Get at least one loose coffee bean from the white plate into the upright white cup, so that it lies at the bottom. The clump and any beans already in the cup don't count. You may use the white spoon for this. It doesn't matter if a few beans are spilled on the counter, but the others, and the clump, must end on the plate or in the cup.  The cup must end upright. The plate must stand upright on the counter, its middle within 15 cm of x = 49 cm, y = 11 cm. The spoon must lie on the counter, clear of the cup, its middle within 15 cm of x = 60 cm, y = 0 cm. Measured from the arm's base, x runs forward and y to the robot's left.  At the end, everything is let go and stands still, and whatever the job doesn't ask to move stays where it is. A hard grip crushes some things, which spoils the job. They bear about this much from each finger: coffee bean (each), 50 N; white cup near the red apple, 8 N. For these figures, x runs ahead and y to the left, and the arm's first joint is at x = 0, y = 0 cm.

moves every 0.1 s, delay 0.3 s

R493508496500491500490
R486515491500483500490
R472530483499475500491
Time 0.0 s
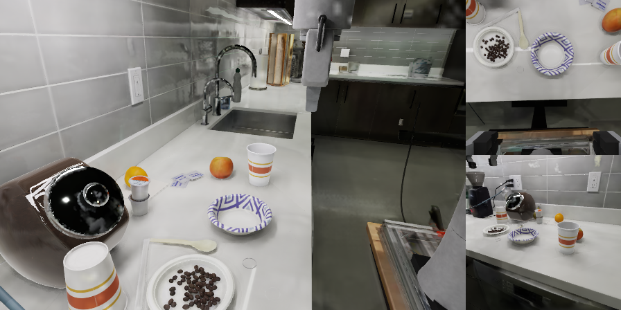C523 R536526369503600501527498596078e648453336

R462545476499472499495
R455557473499470498486
R452563472499470497500
R451564472499469496484
R450562472499469496500
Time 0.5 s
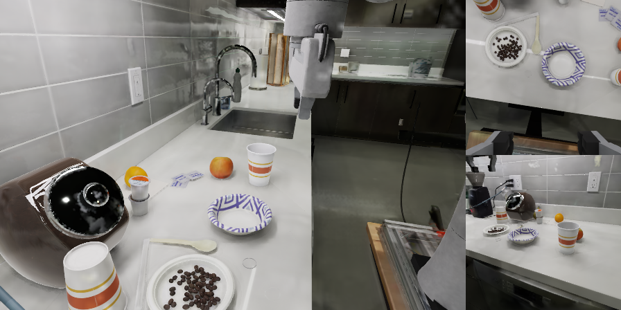C523 R530529366499600502509498600052e645452338

R449558472499469496485
R447555472499470497500
R446555472499470497480
R445556471499470498491
R446558471499470498493
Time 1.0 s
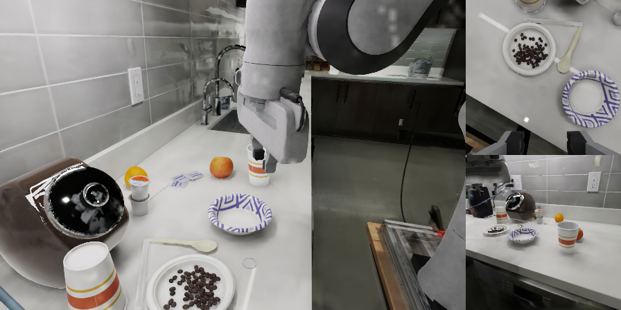C523 R513551354499600502468498595029e619446345

R446559471499470498508
R450560474499470498500
R453560477499470498500
R460557483499470498500
R465553487500469499500
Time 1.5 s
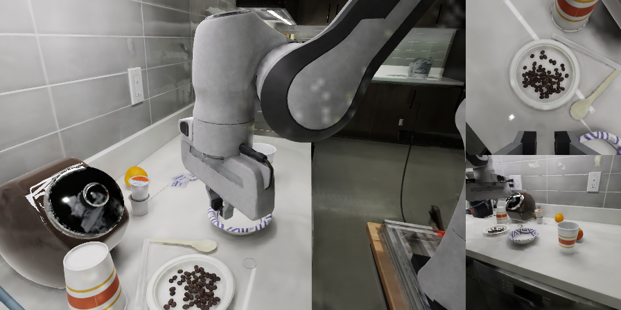C523 R496569344499600501436498577014e592449345

R472546492500475499500
R477540495500480500500
R483532497500487500500
R487526499500492500500
R491517500500495500500
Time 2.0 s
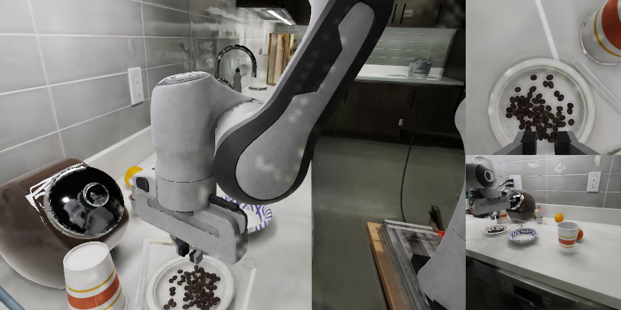C523 R484586338500600500414500551014e571458345

R493511501500497500500
R495508501500497500500
R496507501500497500500
R496507501500497500500
R497507501500497499500
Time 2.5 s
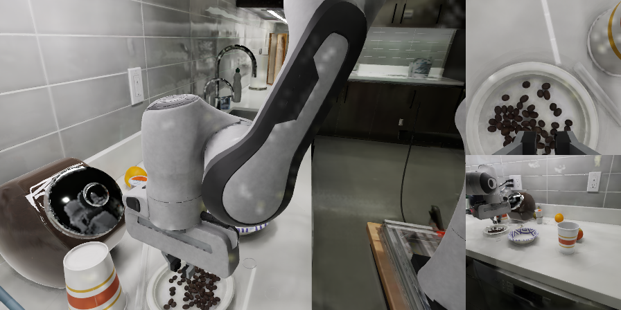C523 R481592337500600500411500546014e565462345

R497507501
R497506501
R498504500
R499502500
hold
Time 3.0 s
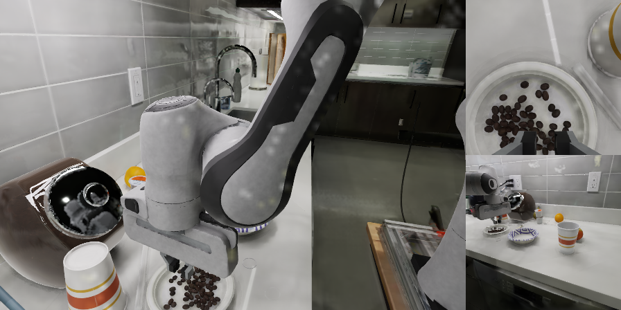C523 R480593337500600500410500544014e565462345

R501498500
R501497500
R501498500
R502498500
R502498500
R502498500
R502498500
R502498500
R499502499
R497506498
R495511497
R492516496
R491521496
R490524496
R491523496
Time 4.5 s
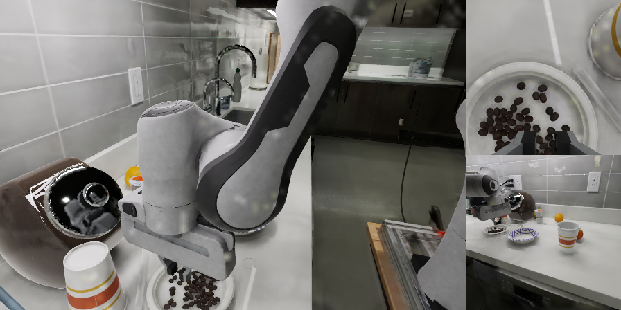C523 R480595337500600500410501543014e563464345

R492521496
R493518497
R493515497
R493512497
R494510498
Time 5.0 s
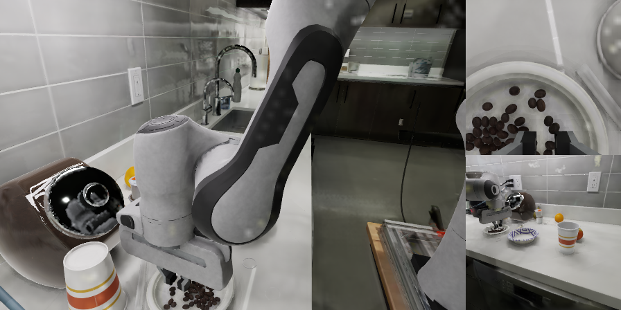C523 R479600337502600499409502542014e559467346

R494509498
R495508498
R495507498
R495507498
R495507498
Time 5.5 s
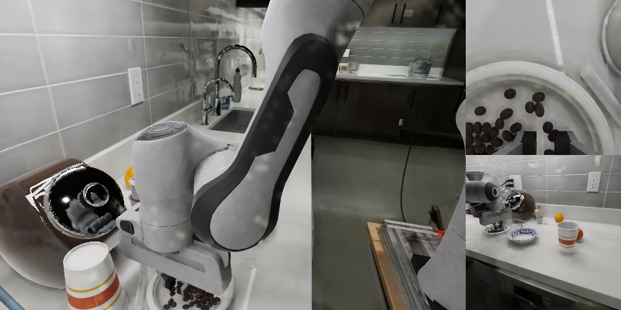C523 R478602336502600499409502542014e558468346

R495507498
R495507498
R497507499
R498507500
R499507500
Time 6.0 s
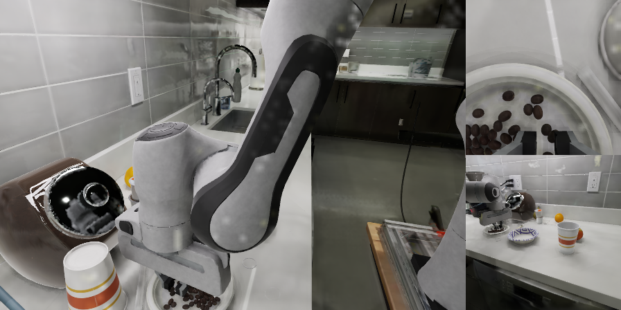C523 R478602336501600499409501542014e558468346

R500506500
R500506500
R500506500
R500506500
R500506500
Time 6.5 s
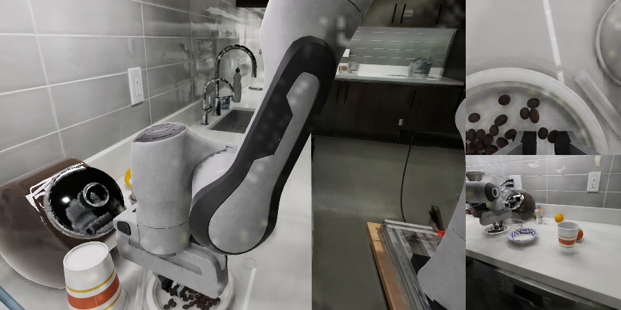C523 R477602336500600500410500543014e557469345

R501506500
R501506500
R501506500
R501499500
R501493500
R501488501
R501483501
R502482501500506500509
R503480500500512500509
R504481500500523499506
R505482500500531499500
R506482499500539499500
R506483498499543499500
R507483498498546499500
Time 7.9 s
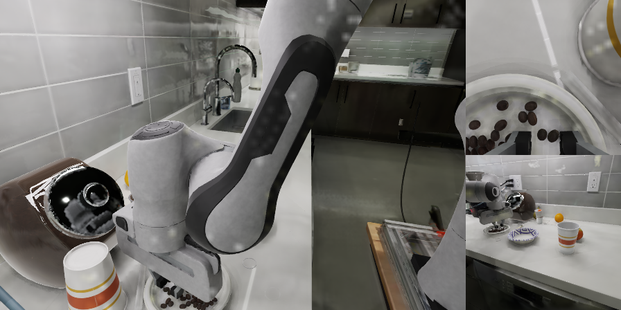C523 R475602336499600500417499555023e557469344

R507483498498547499500
R506483498498547499489
R506484498498547499489
R506485498497547499500
R506487498497547499505
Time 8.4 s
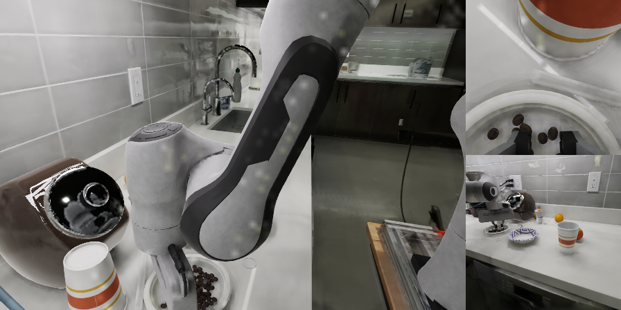C523 R475601335499600502459498591019e557469340

R507489498497547499500
R507491497497546498500
R507493497497542498500
R507494497497539498500
R506495498497531499500
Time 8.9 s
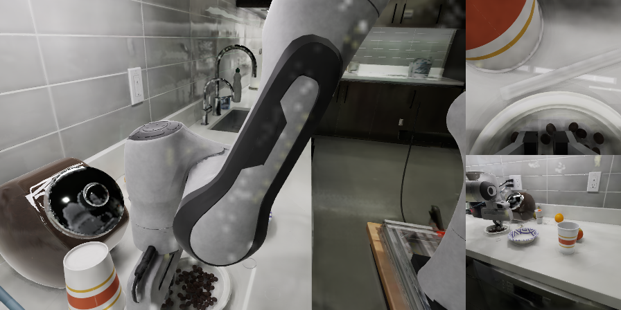C523 R475601335498600503511498599012e558469335

R506496498497525499500
R505496498496516498500
R505495499496510498500
R505495499497506498500
R505494499497504498500
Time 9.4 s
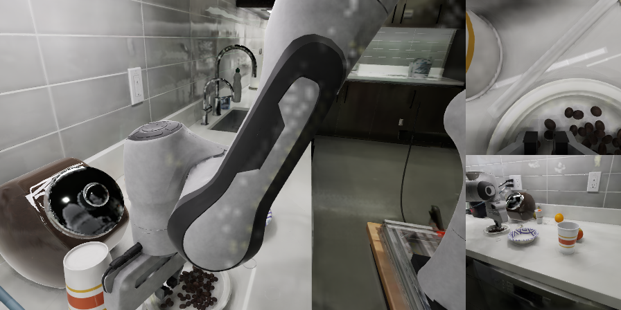C523 R475601334499600503555498583012e559469332

R505494498497503498500
R505494498497503498500
R504494498497502499500
R503494498
R503494499
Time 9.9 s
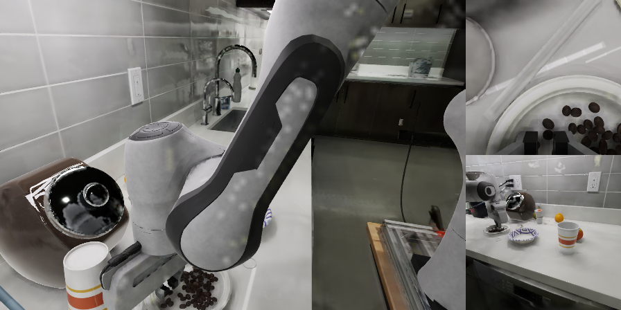C523 R475601335499600502560499580012e559469331

R503494500
R502494500
R502495500
R503497501
R503499501
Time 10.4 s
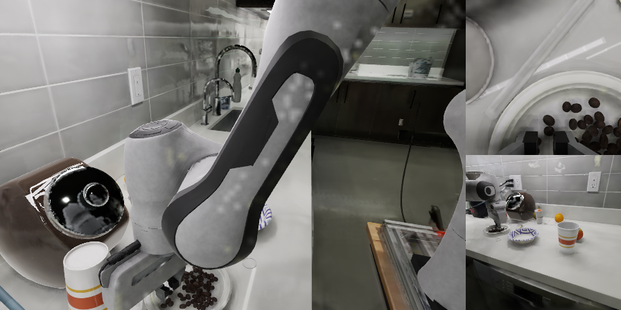C523 R476600334500600500562500578012e559469331

R504501502
R504502501
R503501501
hold
hold
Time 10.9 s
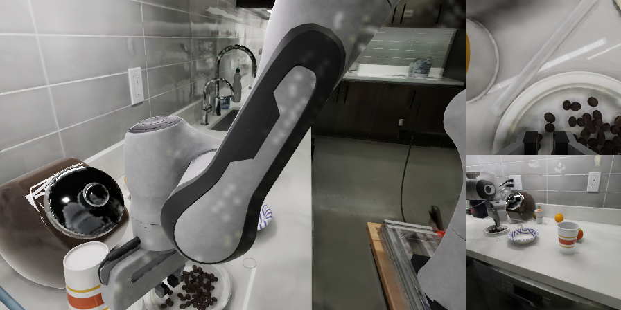C523 R476599334500600500561500579012e560468332

hold
hold
hold
hold
hold
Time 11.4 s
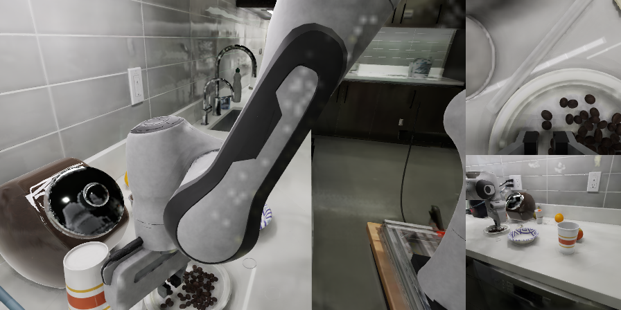C523 R477599334500600500561500579012e560468332

R496502503500496500500
R494502505500493500500
R493503505500493500500
R492504503500495500500
R493505500
R493507497
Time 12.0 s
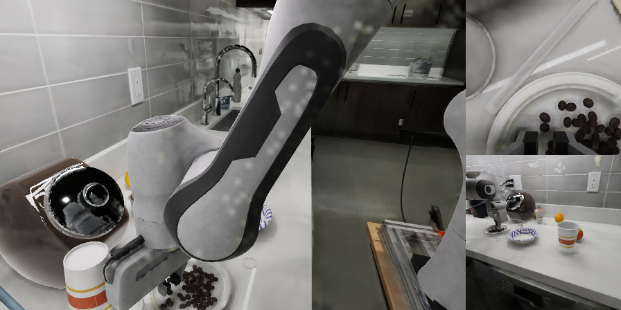C523 R476599335500600500558500581012e560468332

R493508496
R493510497
R493512498
R493513498
R493515499
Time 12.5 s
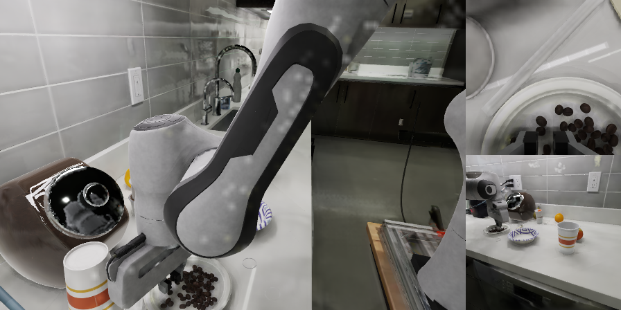C523 R476599336500600499556501583012e560468333

R493517498
R493518498
R493517498
R493515498
R492513498
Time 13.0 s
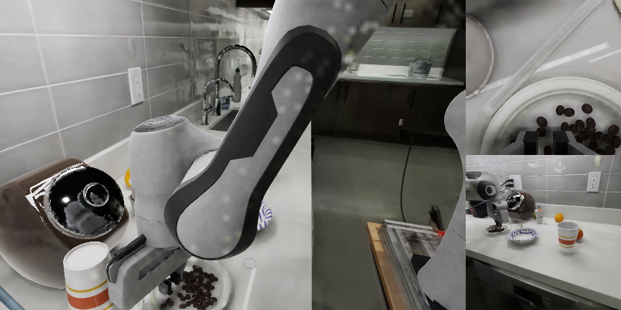C523 R476600336500600499556501583012e559468333

R492512498
R492511498
R492511498
R492511498
R492509499
R494507500
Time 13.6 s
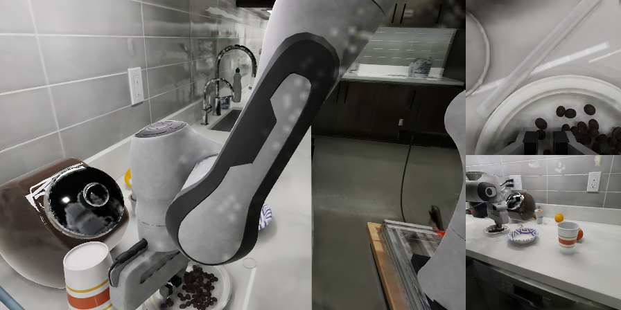C523 R477602336500600499556501583012e558469333

R497507500
R499507500
R500507500
R500507500
R500507500
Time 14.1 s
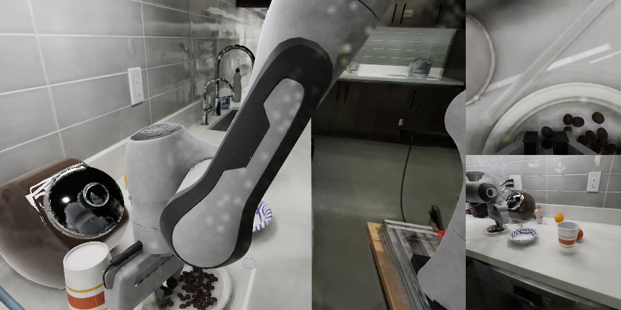C523 R475602336499600499555501583012e557470333

R500507500
R500507500
R500507500
R500507500
R500507500
R500507500
R500506501501486499500
R500505501501472499500
R500505502501461499500
R501504503502456499500
R502500503502468499500
R503495503502482499500
R504494502502492499500
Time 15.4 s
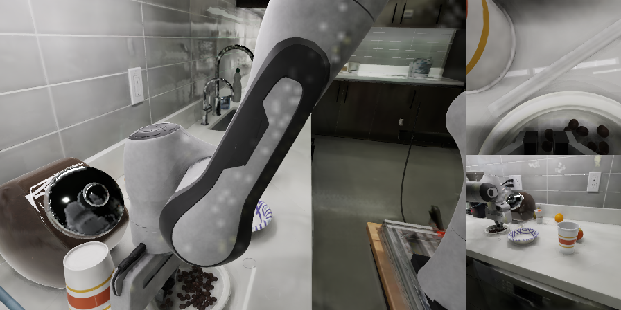C523 R474602335499600499537502593012e557470334

R504493502502496499500
R504493502502497499500
R504493502501497499500
R504493502501512499500
R504493502501526499500
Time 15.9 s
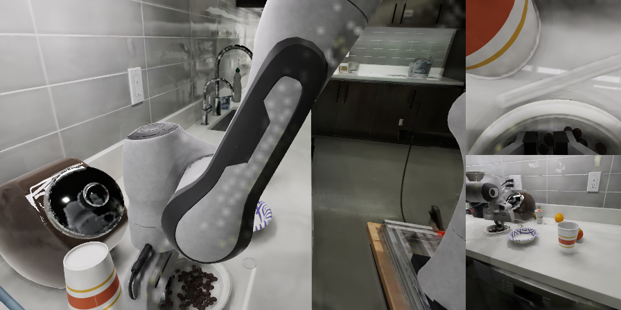C523 R473602336499600499512501599012e556470337

R504494501501539498500
R505495501501545498500
R505496500501533498500
R505498499502520498500
R504498499501510499500
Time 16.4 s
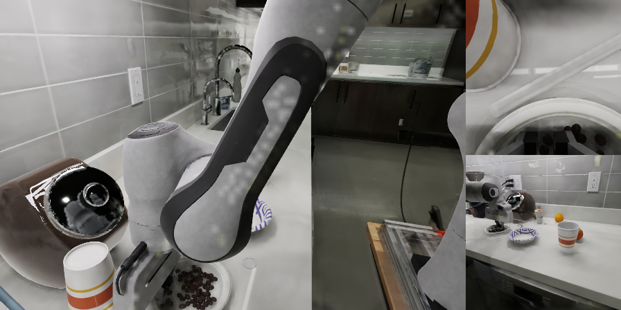C523 R473602336499600499529502596012e556470337

R504497500501507499500
R504497500501505499500
R504497500501504499500
R504497500501504499500
R504497500501503499500
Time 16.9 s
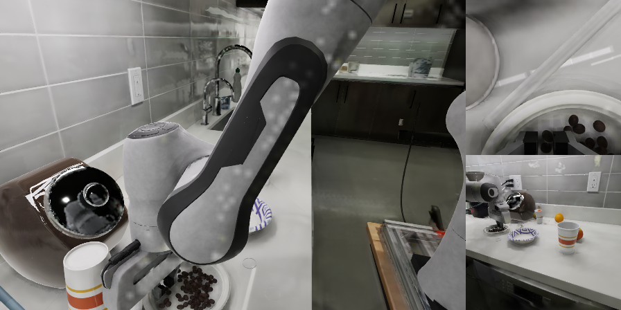C523 R473602336499600499552502585012e557470334

R504497500
R503497500
R503497500
R502497500
R502497500
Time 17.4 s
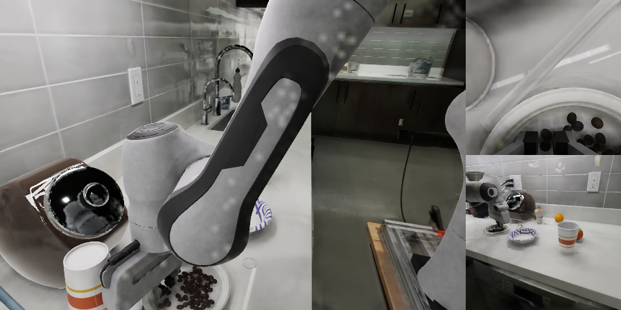C523 R474602336500600500555500583012e557470333

R502497500
R502497500
R502497500
R502497500
R502497500
R501497500
R501497500
R501498500
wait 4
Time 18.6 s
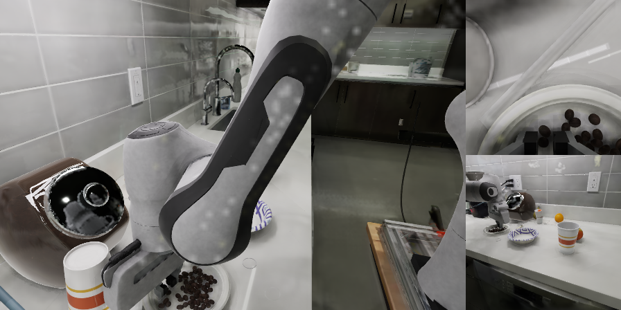C523 R474602336500600500556500583012e557470333

hold
R498500498500507500500
R497500497500514500500
R497500497500513500500
R497500497501508500500
R497500498501504500500
R497500499
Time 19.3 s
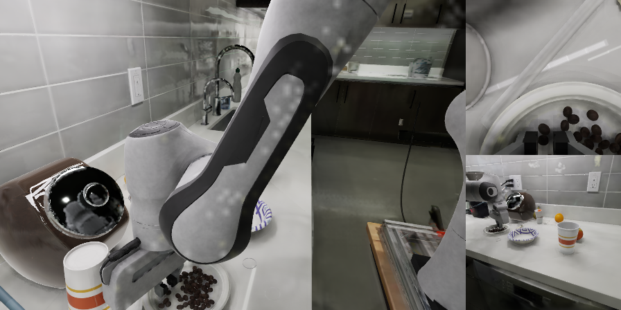C523 R475601336500600499560501580012e558470333

R497500499
R497500499
R497500499
R497501499
R497501499
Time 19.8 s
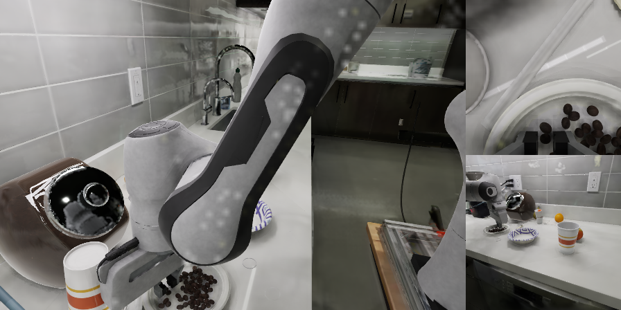C523 R475601336500600500564501576012e558470333

R498501500
R498501500
R498502501
R498502500
R499502500
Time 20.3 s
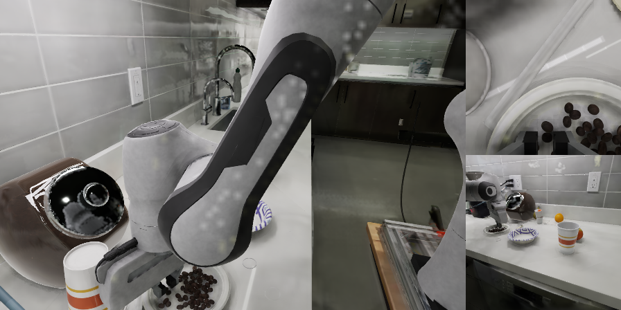C523 R474601335500600500565500576012e558470332

R499503500
R499503500
R498503501
R497503501
R497504501
R497506501
R498507501
R499508501
R499508500
R500508500
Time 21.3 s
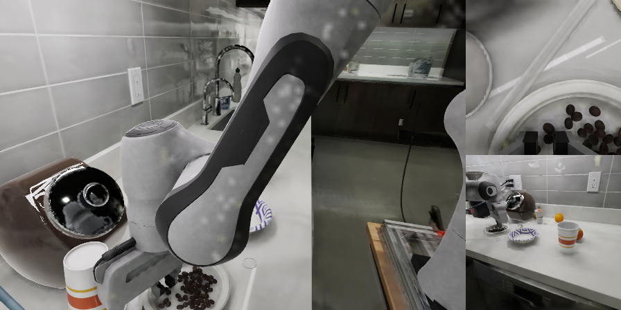C523 R474601335500600500565500576012e558470332

R500508500
R500507500
R499506500
R498505499
R498505499
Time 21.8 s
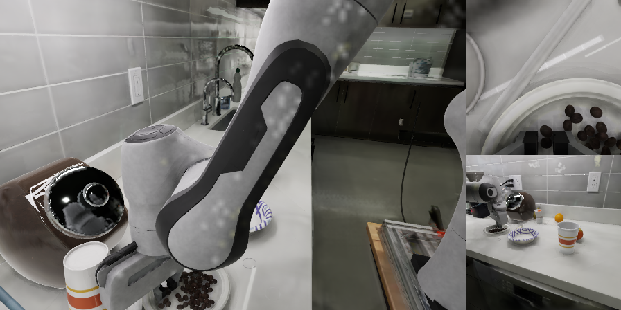C523 R474603335501600500566499576012e557471332

R498505499
R498505499
R498505499
R499505499
R500505500
R501504500
R502504500
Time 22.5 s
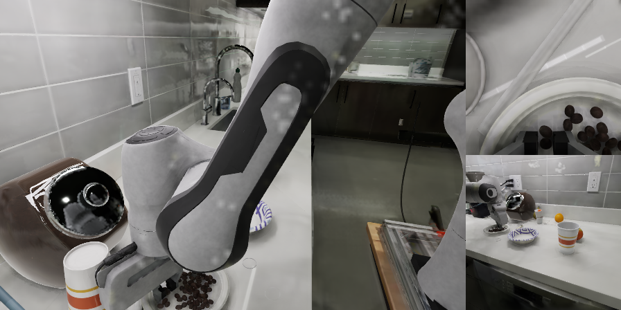C523 R474603335500600500566500575012e557471332

R502504501
R502504501
R502504501
R502504501500499499495
R502504501500499499495
R502503501
R502503501
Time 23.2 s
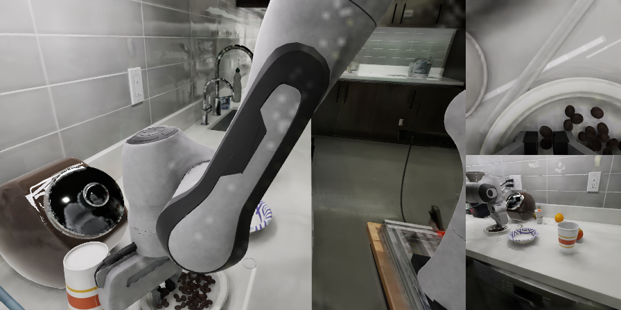C523 R474603335499600500566500575009e557471332

R502503501
R505494502500496499500
R508485502500493499500
R514464507500488499500
R521443512500483499500
R521444512500486499500
R520450511500491499500
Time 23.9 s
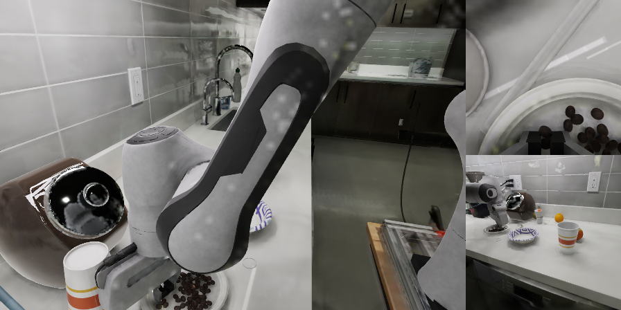C523 R474603335499600500563500577007e557470332

R519462508500495499500
R518475506501496499500
R516482505502497499500
R514484505502497499500
R511483504
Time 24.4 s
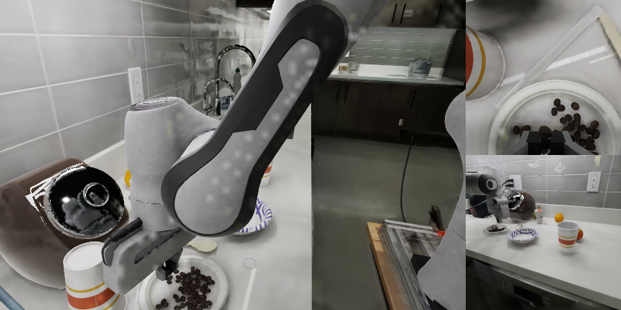C523 R475593337499600499555501584007e563465335

R506483502
R502485500
R500490499
R499496498
R499502499
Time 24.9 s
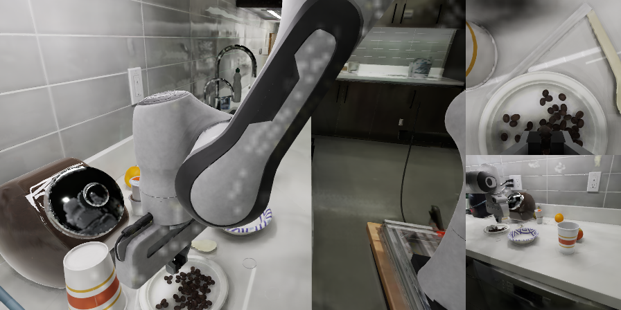C523 R479591339501600500552499585007e565462336

R498505500
R498505500
R497504501
R496504501
R496504500
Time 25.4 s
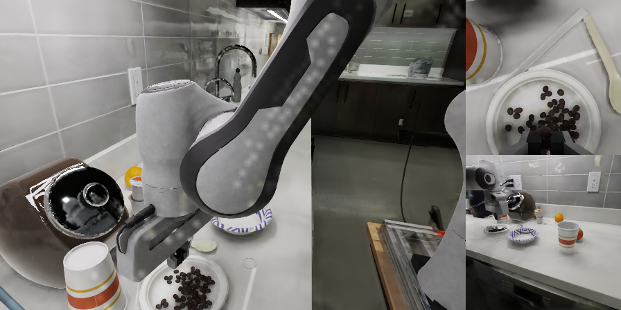C523 R480588338500600500552500586007e568460336

R496504500
R496504500
R496503500
R495502500
R495501499
R495500499
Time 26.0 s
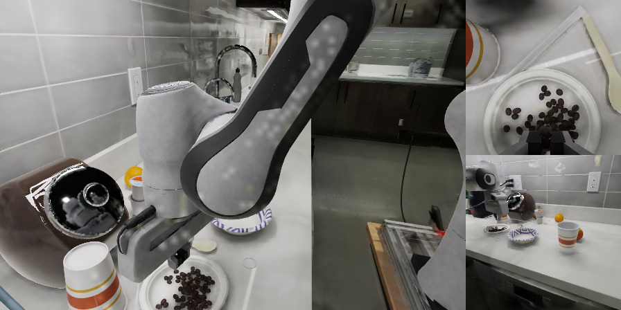C523 R480588338501600500552500585007e568461336

R497500499
hold
hold
hold
hold
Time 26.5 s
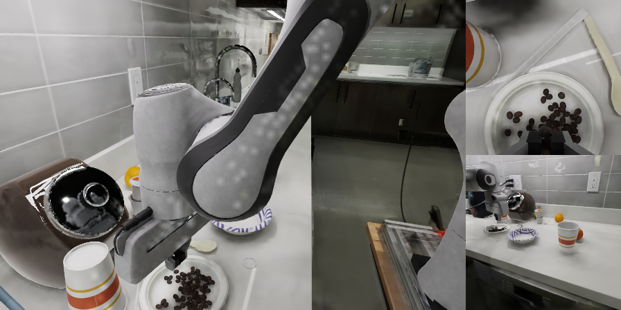C523 R479589338500600500552499585007e567461336

R505495509
R509491518
R516482536
R524473550
R533464561
R541457565497498500500
R546453564497498499500
R548453562496497499500
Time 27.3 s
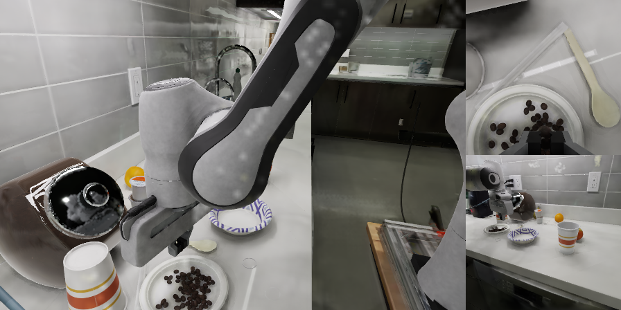C523 R479587348500600503554498584007e568460339

R548457560496497499500
R547462559496497500500
R547470560497497500500
R547477560497497500500
R547485561497496499500
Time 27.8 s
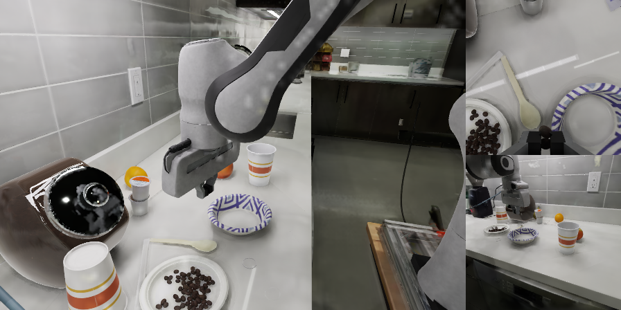C523 R489574374500600503555498584007e580453348

R546491561496496499500
R545496561496496499500
R543499560496497500500
R541500559496497500500
R538502558496497500500
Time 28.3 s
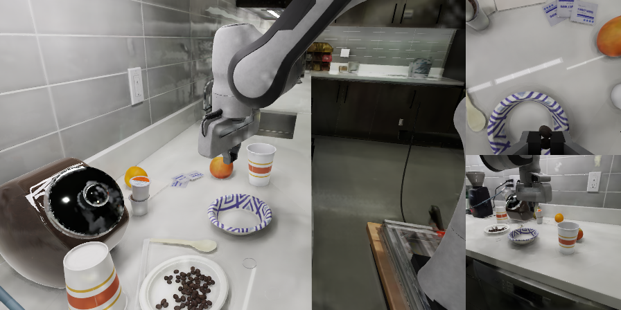C523 R502568401500600503555497584007e588450354

R532503553496498500500
R526504549496498501500
R519505541496498500500
R514506535496498500500
R510506526496498500500
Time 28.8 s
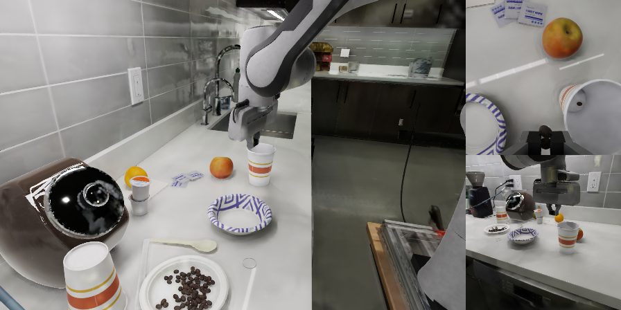C523 R517568426500600503554497584007e590451359

R507506519496498500500
R504504510496498500500
R502503503495498501500
R501502499495498501500
R502501498495498501500
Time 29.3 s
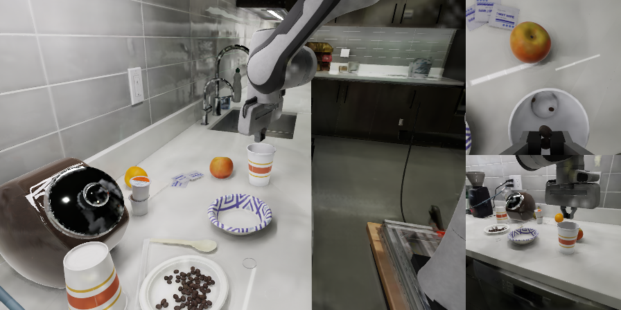C523 R522569438501600504554496584007e587452363

R502501498495498501500
R502501498495498501500
R502501499497499501500
hold
hold
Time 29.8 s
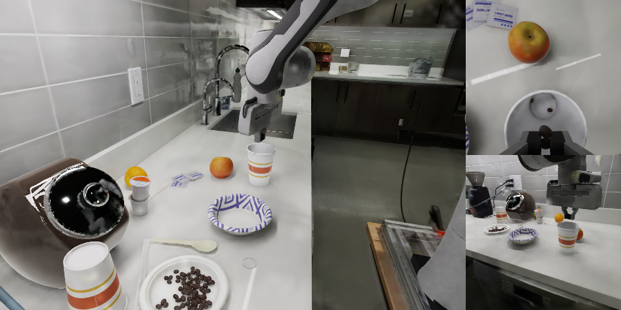C523 R522569439501600503553497584007e586453363

hold
hold
hold
hold
R499506499
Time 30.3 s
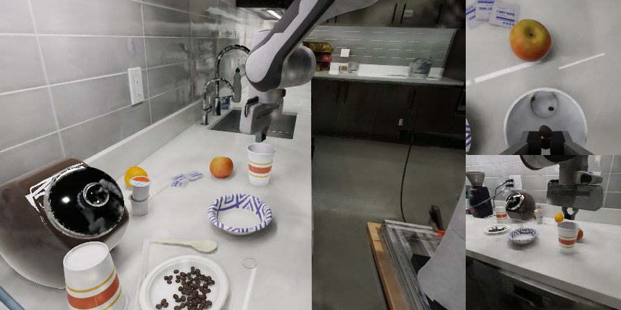C523 R523569439500600500553500585007e586453364

R500513499
R500522500
R500529501
R500531502
R501531502
R501526502
R501520501
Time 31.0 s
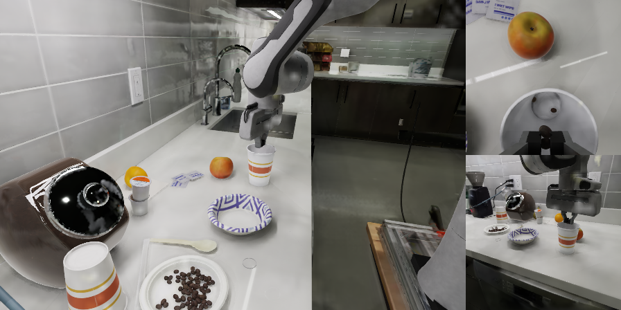C523 R522575438500600499553501585007e582454364

R500514501
R499509501
R499504501
R499501502
R499499502501499502506
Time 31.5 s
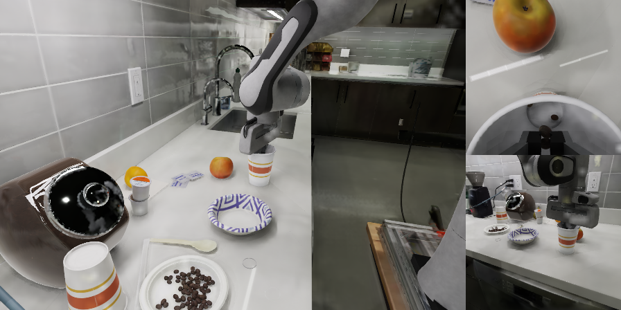C523 R523584438502600499553500585007e576458367

R499499502501499502506
R499499502501500501505
R499499501
R498499501
hold
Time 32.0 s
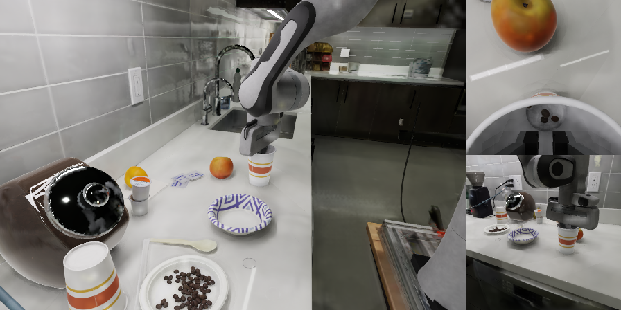C523 R523585438501600498552501585011e576458367

hold
hold
hold
hold
R501489499
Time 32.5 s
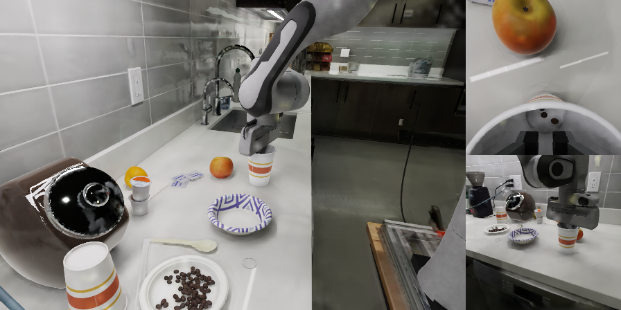C523 R523585439500600499552500585011e576458367

R501479499
R501460499
R503443498
R504433496
R506429493
R507448491
R508468491
R508486492
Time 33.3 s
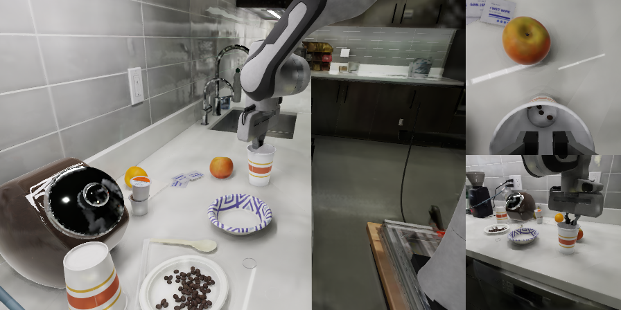C523 R521572441500600501552499585011e582455365

R509497493
R509500493500500497500
R508500493
R507499494
R505498495
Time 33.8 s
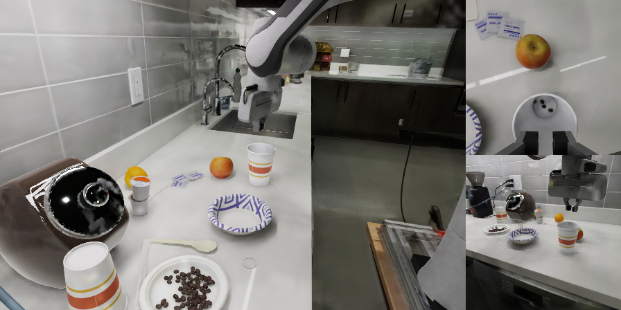C523 R521562441498600500552501585011e590451363

R504496496
R503496497
R502496498
R501497499
hold
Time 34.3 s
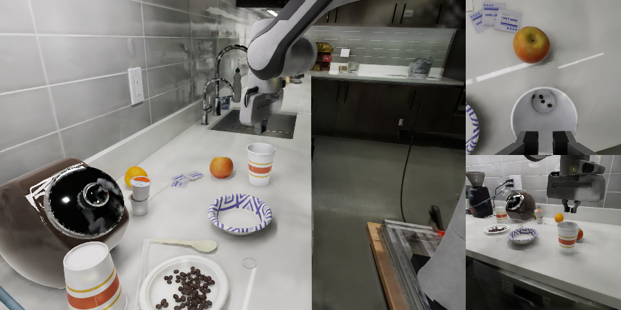C523 R522563439501600500552499585011e590451363

hold
hold
hold
hold
hold
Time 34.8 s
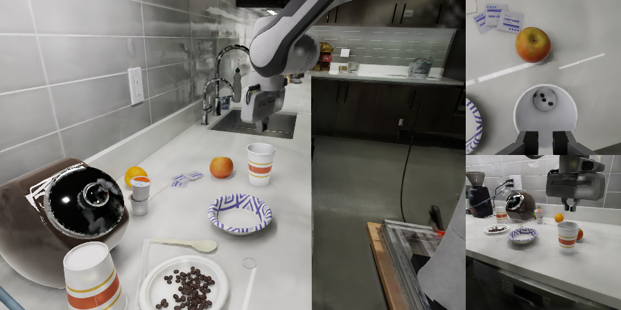C523 R523561439500600500552500585011e592451362

hold
hold
hold
hold
hold
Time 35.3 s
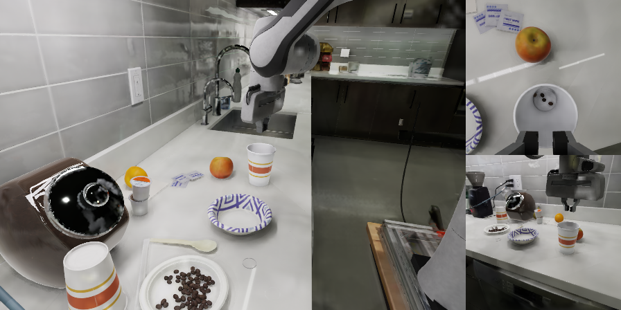C523 R523562439500600500552500585011e592451362

hold
hold
hold
hold
hold
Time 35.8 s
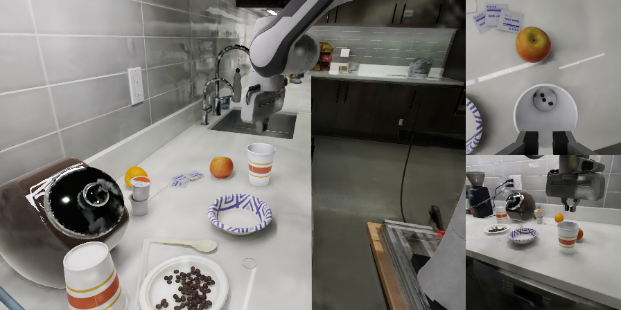C523 R523562439500600500552500585011e592451362

done
